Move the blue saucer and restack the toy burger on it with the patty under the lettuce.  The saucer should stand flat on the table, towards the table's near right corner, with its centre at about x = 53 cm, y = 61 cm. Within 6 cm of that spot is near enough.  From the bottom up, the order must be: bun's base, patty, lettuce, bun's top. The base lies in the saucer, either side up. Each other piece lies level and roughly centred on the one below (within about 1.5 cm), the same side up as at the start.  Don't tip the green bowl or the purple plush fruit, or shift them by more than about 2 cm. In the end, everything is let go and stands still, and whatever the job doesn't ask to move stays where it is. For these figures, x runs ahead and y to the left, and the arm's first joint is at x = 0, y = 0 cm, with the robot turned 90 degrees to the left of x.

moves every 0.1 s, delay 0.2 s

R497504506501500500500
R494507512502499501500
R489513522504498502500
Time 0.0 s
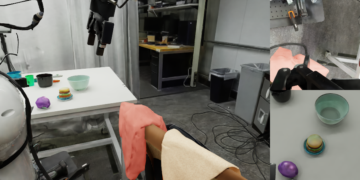C521 R464526397471595510453477585088e406456300

R484519531505498502500
R480525539506497503500
R476529545507496503500
R473533552508496504500
R471535556509495504500
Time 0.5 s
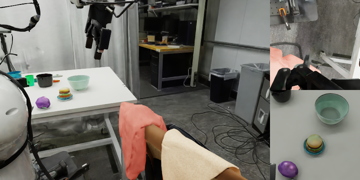C521 R458532407469594514452471583088e409455303

R471537559510494505500
R471538560510494505500
R471539561510494505500
R471539561510494505500
R470538562510494505500
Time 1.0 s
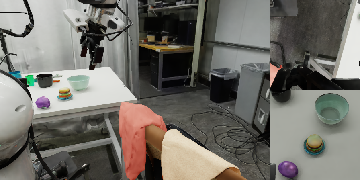C521 R447545429463590523449459576088e417452313

R470536564510494505500
R471535567510494505460
R471535568510494505460
R471535569510494505460
R471536570510494506460
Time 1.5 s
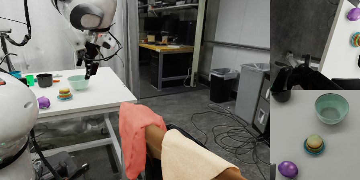C521 R435559450457585531446449566076e428452330

R471536571511494506460
R471537571511494506460
R471537572511495506465
R470538572511495506474
R469539571513494507484
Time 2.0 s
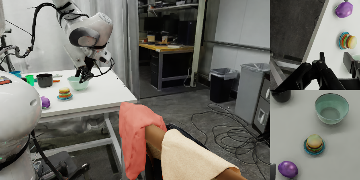C521 R424572472450578537444438556030e438458352

R467540570515493507492
R466542567512495506500
R466545565508498504500
R465544559505500502500
R465542554503500501500
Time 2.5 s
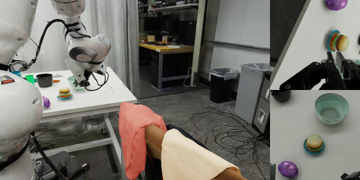C521 R412587493442570542445429543014e445472372

R468537546
R474534540
R482528532
R486524527
R493515519
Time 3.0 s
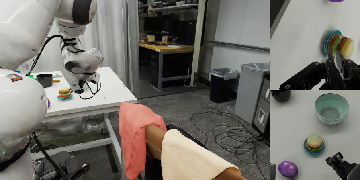C521 R399601506441568543445427541014e444488386

R498508514
R502503510
R504501507
R504501505
R503501503
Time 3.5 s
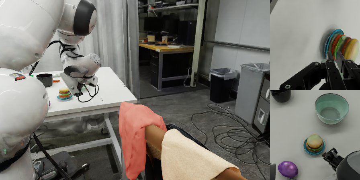C521 R396605510441568544446426541014e442493390

R502502502
R500502502
hold
hold
hold
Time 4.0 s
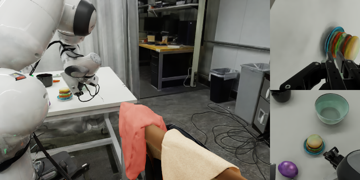C521 R397605511442569544446427542014e442494391

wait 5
R497506503
R494512506
R491517509
R490519510
R490517511
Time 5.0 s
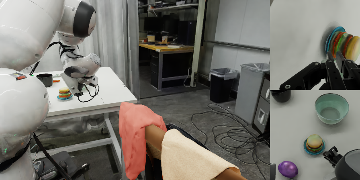C521 R396607512442569544445427542014e441496392

R493512510
R494509509
R495507508
R495506507
R495507507
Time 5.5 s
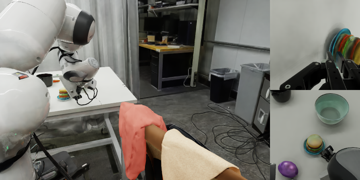C521 R393612515442569544445427542014e439501394

R494507507
R495506506
R497504504
R499503503
R500501502
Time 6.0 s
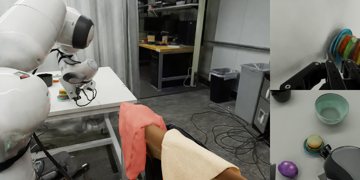C521 R391614516442569544445427541014e438503395

hold
hold
hold
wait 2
R500500500500500500486
R500500500500500500486
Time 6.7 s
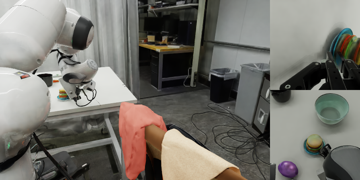C521 R391614517442569544445427542014e438504396

R500500500500500500489
R500500500500500500495
R500496500500500500495
R500492500500500500495
R500486500
R500481499
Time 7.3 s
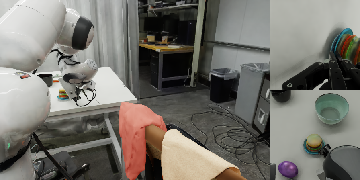C521 R391614517442569544446427542005e438504396

R500482498
R500485497
R500489495
R500493494
R500494493
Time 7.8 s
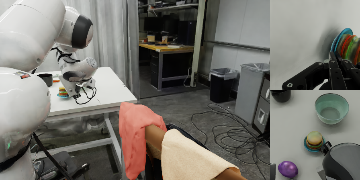C521 R391611518442568545446427541005e438503395

R500494493
R500494493
R500495493
R500497493
R499499495
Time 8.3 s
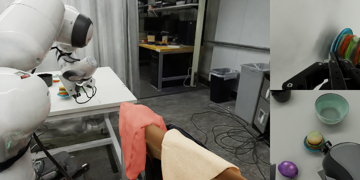C521 R391610518443568545446427541005e438502395

R499500497
hold
hold
hold
hold
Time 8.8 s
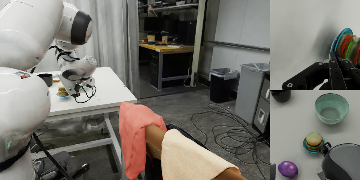C521 R391610516442569544445428542005e439500394

hold
R509500501
R519500500
R533500499
R543499497
R538498496
R539498495
R539499494
R535499494502498499495
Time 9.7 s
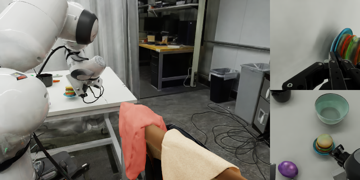C521 R405610516442568544447427544005e444500393

R538500493502498499495
R541500493502498499495
R537500494501497499495
R539500494501497498495
R541501495502497498495
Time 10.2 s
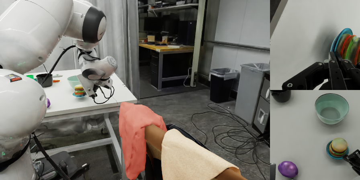C521 R420610515442568545448427544005e450499391

R536500497502497498495
R538501497502497499495
R538501499502498499495
R536501501503498499495
R525500503503498499495
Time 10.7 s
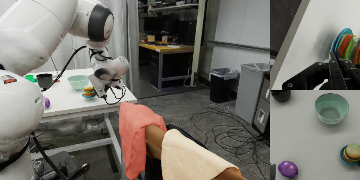C521 R436610512442569544447427544005e456499389

R520501504503497499495
R516502505503497499495
R515503505503497499495
R515504506503498499495
R512504506503498499495
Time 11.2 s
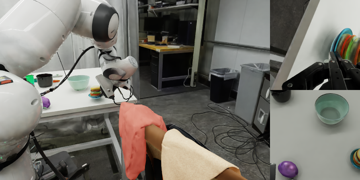C521 R445610510442569544448427544005e459499388

R508507507503498499495
R506510507502497499495
R504513508502497499495
R505515508503498499495
R505515509503498499495
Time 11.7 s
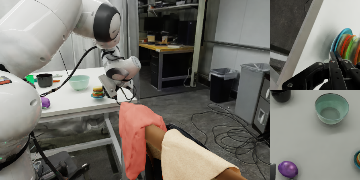C521 R448610509442569543447427544005e460499387

R504513509503498499495
R504509510503498499495
R503507510503498499495
R502506510503498499495
R502506509503498499495
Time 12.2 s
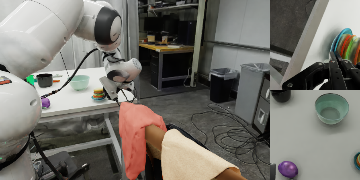C521 R448613509442569543447428544005e461501388

R502506509503498499495
R501506508503499499495
R500504506
R499502504
R499500502
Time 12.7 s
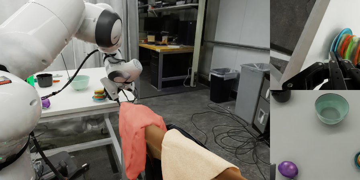C521 R449614511442569544446427542005e461503389

hold
hold
hold
hold
R501500499500500500514
R500500499500500500509
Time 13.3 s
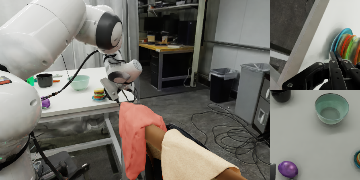C521 R449614512442568544446427541005e461504389

R500500499500500500508
hold
R506492494
R513484489
R513477488498499495500
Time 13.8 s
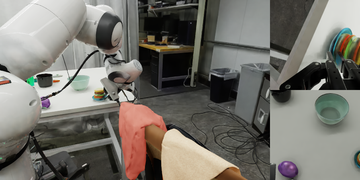C521 R449614512442568545446426541014e462503389

R510472487496497490500
R502469489493495484540
R496468491491495480540
R492469494490495477540
R492471495490496475540
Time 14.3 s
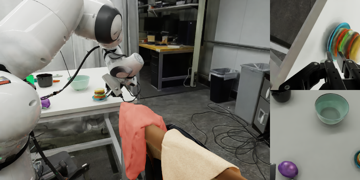C521 R453607511448575541436434539025e458498387

R493475497490496475540
R495479498491497475540
R493484501491497475537
R491487505492497476529
R488492509492497478520
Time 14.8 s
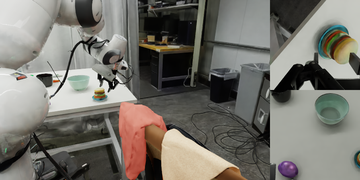C521 R449599512472592529416462538068e445492389

R487496511492497481511
R489500512493498484500
R494502511495500488500
R497503510496501490500
R499503509496501491500
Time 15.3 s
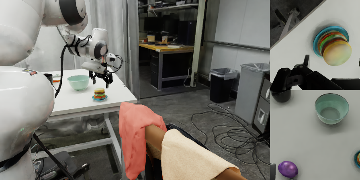C521 R443598515492597521407485534088e434493391

R499501508496501492500
R497500508496501492500
R495499508496501492500
R495499508497501492500
R496498507497501494500
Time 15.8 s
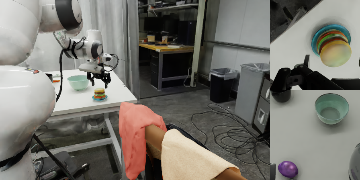C521 R441600517501598519406494532088e430497393

R499497505498502496500
R501496503498502497500
R503495502498502498500
R502495501498502498500
R501495500498502498500
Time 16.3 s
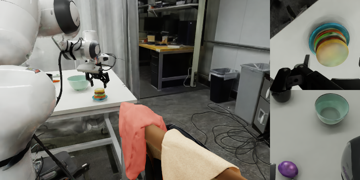C521 R440601519504598518405498532088e428500394

R500496501499502498500
R499498501
hold
hold
hold
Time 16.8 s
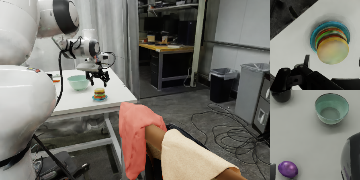C521 R440599519506598516406500533088e427500395

hold
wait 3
R498510501
R498519502
R497523503
R497525504
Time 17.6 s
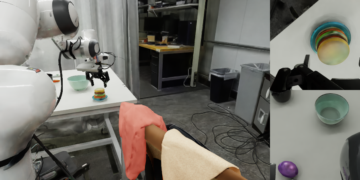C521 R441601519506599516406501534088e427502395

R497522506
R497518506
R497514506
R497512506
R497511506
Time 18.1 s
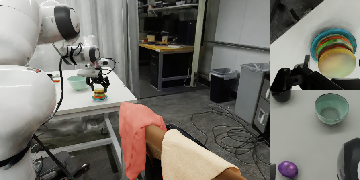C521 R441609518507599514406502533088e427505397

R497510506
R497511506
R497509506
R497506506
R497503506502500502500
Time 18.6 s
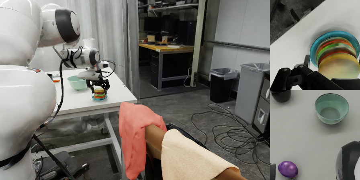C521 R441613518507599514406502533088e427507397

R497501506502500502500
R497501505502500502500
R498501504
R499502502
hold
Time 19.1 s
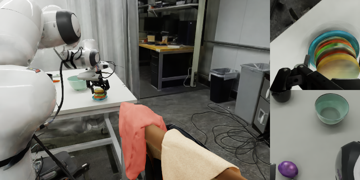C521 R440613519506599515406501533088e427508398

hold
hold
hold
hold
R500499500500500500460
R500499500500500500460
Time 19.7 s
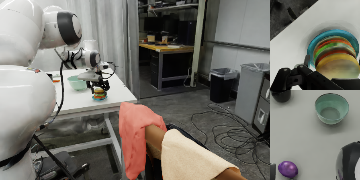C521 R440614520506599516406500533088e427509398

R500499500500500500460
R500499500500500500460
R495490496500500500460
R491479493500500500460
R479479484500500500460
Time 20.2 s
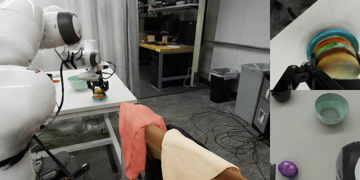C521 R440613520506599516406500533071e427508397

R468481475
R463487467
R460492461
R462495457
R467495458
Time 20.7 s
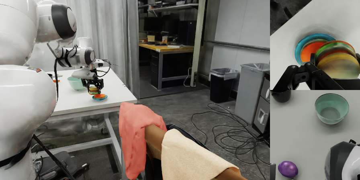C521 R429609517504598518405498533071e423502395

R476502462
R484507467
R491511472
R498508479
R502507484
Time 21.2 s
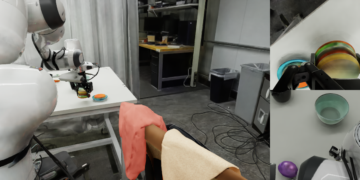C521 R416613508504598517405498533071e418496392

R504505488
R504505490
R504506492
R503507493
R503509494
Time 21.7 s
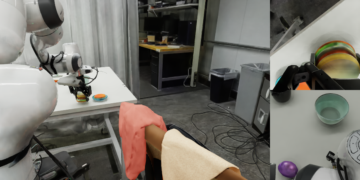C521 R416616506504599516406499533071e417496392

R502510495
R502508495
R502505496
R502502496
R501500497
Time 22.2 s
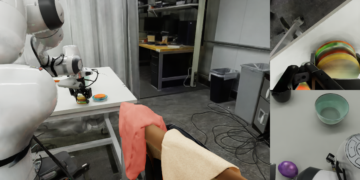C521 R416619505504599516406499533071e417497392

R501500497
R501500497
R501500497
R501500497
R501499497
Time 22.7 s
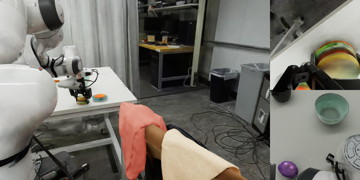C521 R416620505505599516406499533071e416497392

R501498498
R501498498
R501498498
R501498498
R501498498
R501498498
R501498499500500500517
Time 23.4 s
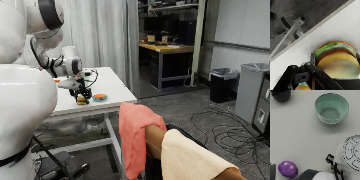C521 R416620504506598516406500533071e416497392

R501498500500500500517
R501492501500500500517
R501487502500500500512
R500488501
R500492500
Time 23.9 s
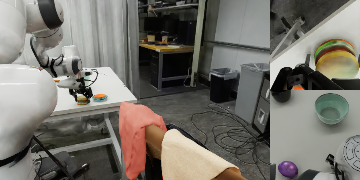C521 R417618505506598517406500534088e416496392

R500497498
R500501497
R501502496
R501502497
R500501498
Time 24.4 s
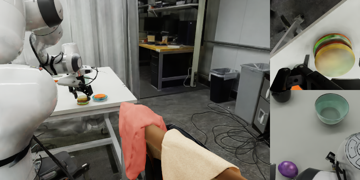C521 R417616505505598518406499534088e417495391

hold
hold
hold
R500499502
R500499502
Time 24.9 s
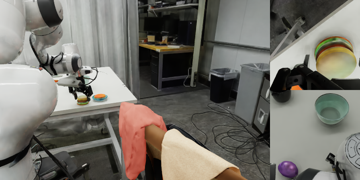C521 R417616504506599516406500534088e417495391

R500500502
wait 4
R500501501500500500460
R500501501500500500460
R500501501500500500460
R500501501500500500460
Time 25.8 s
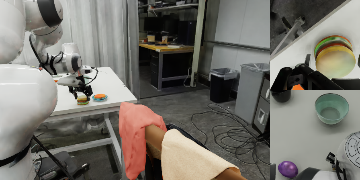C521 R417616504506599516406500534076e417495391

R502487502500500500460
R504473503500500500460
R516470510500500500460
R527471516500500500460
R536477520
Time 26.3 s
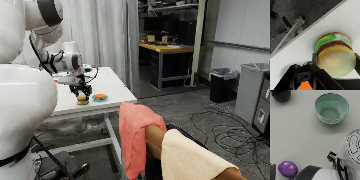C521 R418612506506598516406500534065e418494391

R529486516
R530495518
R526501520
R524505522
R522506522
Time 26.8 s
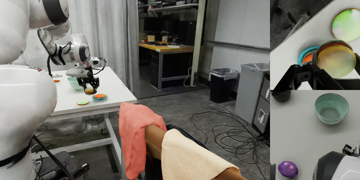C521 R431605511507598516406501535065e422495392

R516506519
R509510516501498502490
R504512513501498502490
R501513511500498503490
R500513509500498503490
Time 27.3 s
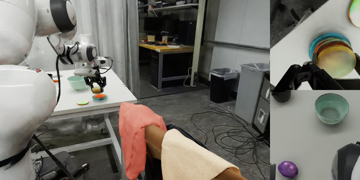C521 R439606516508598516406502535065e426500394

R501512509501498503490
R501511508501498503490
R501511508501499503490
R500509508501499503490
R498507507501499503490
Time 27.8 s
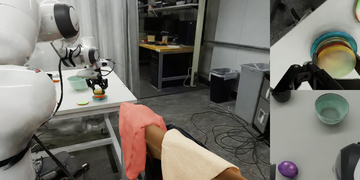C521 R441610517508598515406503535065e427504396

R497505506501498503490
R496503505501498503490
R496502504501499503490
R496502504501499503490
R496502504501499503490
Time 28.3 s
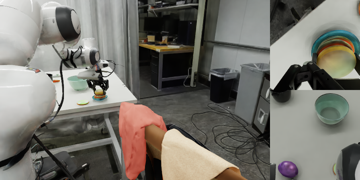C521 R441611518508598516406503534065e427506397

R497502503
R498502502
R498501502
R498501502
R498500501
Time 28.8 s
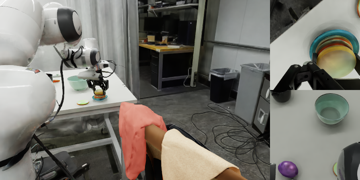C521 R441612519506599516406500534065e428506397

hold
hold
hold
R500500500500500499523
R500500500500500499523
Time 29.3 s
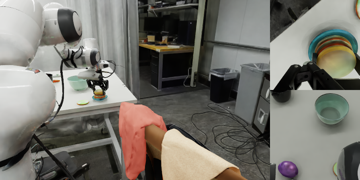C521 R440612519505599516406500533065e428506397

R500493499500500499523
R499486498500500499517
R500486498500500499508
R500488497
R501491495
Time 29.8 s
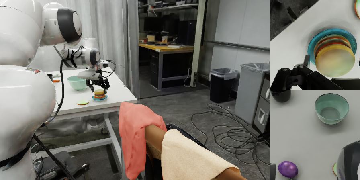C521 R440610520505598517406499533088e428506397

R501493494
R501494494
R501494494
R502495494
R502496493
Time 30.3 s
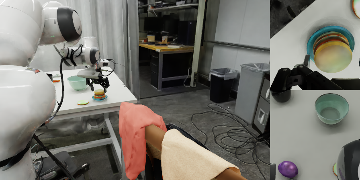C521 R439609520505598518406499533088e428505397

R502498493
R502499494
R501500496
R501501498
hold
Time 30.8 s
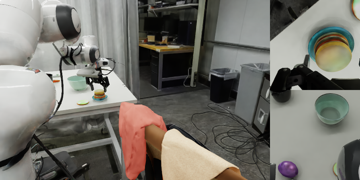C521 R440608519506598516406500533088e428504396

hold
hold
hold
hold
R500500501500500500460
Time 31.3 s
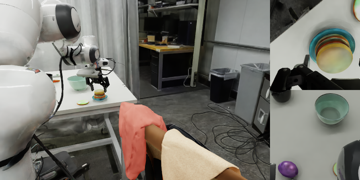C521 R440608518506599516406501533088e428504396

R500500501500501500460
R500500501500501501460
R500499501500501501460
R494489498500500500460
R489479494500500500460
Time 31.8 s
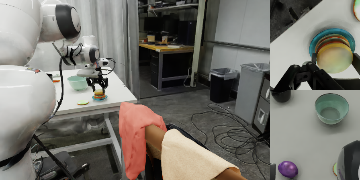C521 R440608518506599516406501533059e427503396

R477480485500500500460
R467485476500500500460
R461492469
R459498467
R460501467
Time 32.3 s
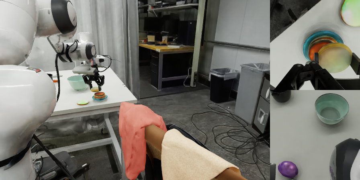C521 R432603515506599515406501533059e424498393

R465502469
R474510475
R484516482
R491520488
R498515494
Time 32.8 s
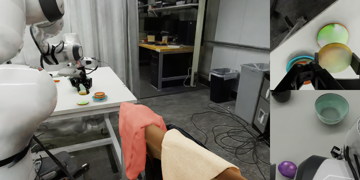C521 R417605505506599514406501533059e419490389

R500514499
R501512503
R501513505503500500490
R500514506503500500490
R500515507503500500490
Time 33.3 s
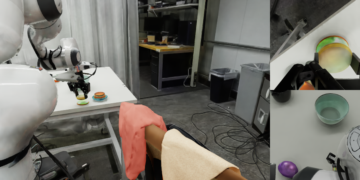C521 R417610502506599514406501533059e417490389

R499515508503500501490
R499515508503500501490
R499513508503500501490
R499510509503500501490
R499507509503500501490
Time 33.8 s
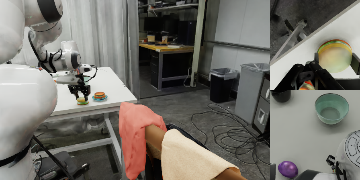C521 R417614501507599513406502533059e417492389

R499505509503500501490
R498504510503500501490
R498504510503500501490
R499504508
R499504506
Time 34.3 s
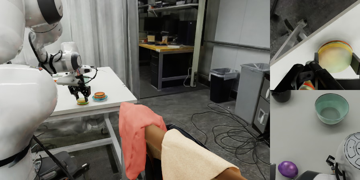C521 R417615502507599515406501533059e417492390

R499503505
R499501504
R499500502
hold
hold
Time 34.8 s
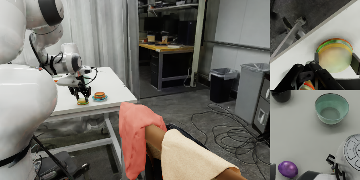C521 R417616503506598516406500533059e417493390

hold
hold
R499500499500500500530
R499500499500500500530
R499503499500500500530
R500506499500500500522
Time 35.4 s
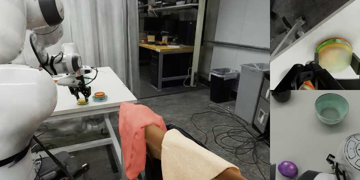C521 R417616504506598516406500533066e418494391

R500508500500500500514
R500509501500500500505
R500510502
R500507503
R500504503
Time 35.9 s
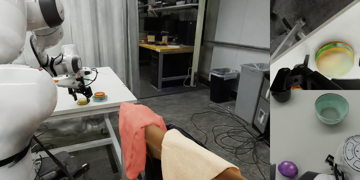C521 R416619503506599515406501533088e417495391

R500501503
R500499503
R500499503
R500499502
hold
hold
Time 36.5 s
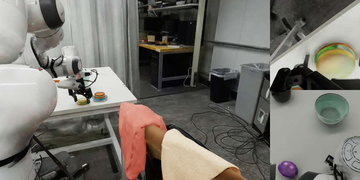C521 R416620503506599516406501533088e417496392

hold
hold
R500500500500500500460
R500500500500500500460
R500500500500500500460
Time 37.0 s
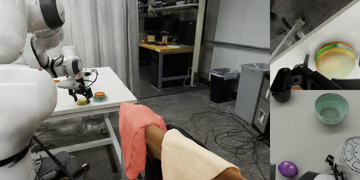C521 R416620503506599516406500533085e417496392

R500499500500500500460
R500487499500500500460
R500475499500500500460
R507457503500500500460
R515442505
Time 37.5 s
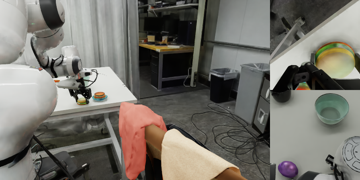C521 R416619504506598517406500533071e418495391

R528450509
R537465512
R542482514497498499490
R540495516497498499490
R534501517497498499490
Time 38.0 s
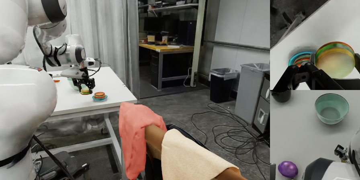C521 R425604510506598519406499535071e422492390

R527503517497497500490
R520503516498497500490
R513502512498497500490
R508505508498497500490
R504507505497497500490
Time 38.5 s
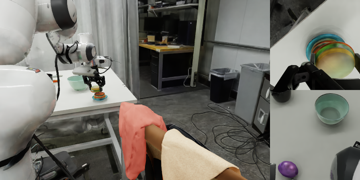C521 R438604516506598518407499536071e427497393

R502509503497497500490
R502509503498497500490
R503508502498497500490
R503508502498497500490
R503507502498497500490
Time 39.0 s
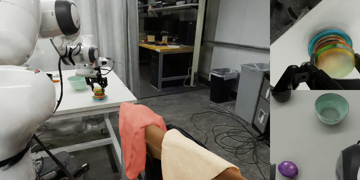C521 R439607517506598518407500536071e428501395

R502505502498497500490
R501502501498498500490
hold
R499500498498498500490
R499500497498497500490
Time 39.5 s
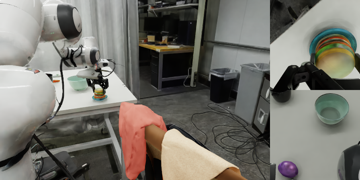C521 R440609519506598518407499535071e429503396

R499500497498497500490
R499500497498498500490
hold
hold
hold
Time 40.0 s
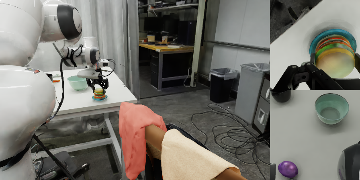C521 R440609518506598517406500534071e429503396

hold
hold
R500500500500500500518
R500500500500500500518
R500487500500500500518
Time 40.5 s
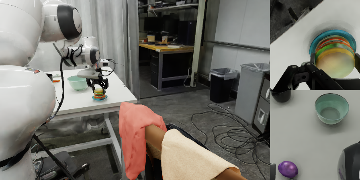C521 R440609518506598516406500533071e429503396

R500475500500500500512
R498458494
R497446487
R493446472
R489451457
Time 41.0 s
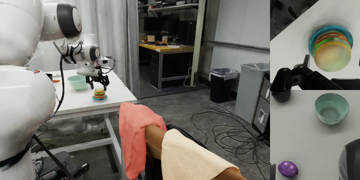C521 R440602519505598517406499533088e428500394

R490468458
R494482464
R499493473
R503498481
R504500486
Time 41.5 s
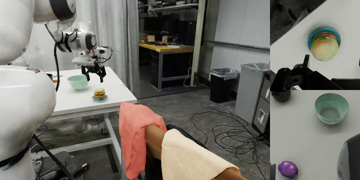C521 R436590512504599516406498533088e427489389

R504500489
R503502490
R502505492
R501505495
R500504498
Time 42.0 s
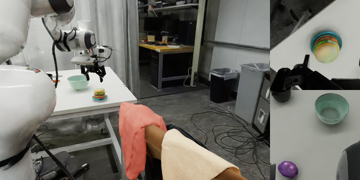C521 R437588509505598517405500533088e427485386

R500502501
R500500502
R500500503
R500500503
R500500503
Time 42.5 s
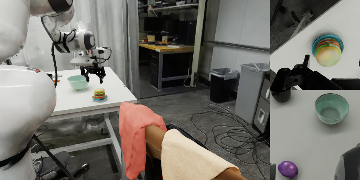C521 R437589508506598516406500533088e427485386

R500500503
R500500503
R500500503
R500500503
R500500502
R500501502
R500502501
R500502501
R500502501
R500502501
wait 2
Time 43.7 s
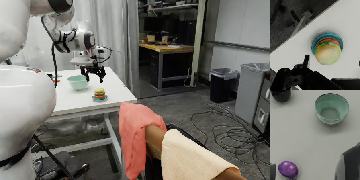C521 R437589509506598517406500533088e427485386

hold
hold
hold
hold
hold
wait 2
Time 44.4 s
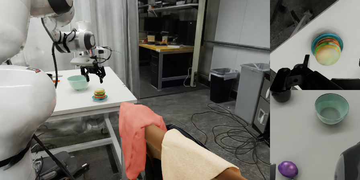C521 R437590509506598516406500533088e427485386

done
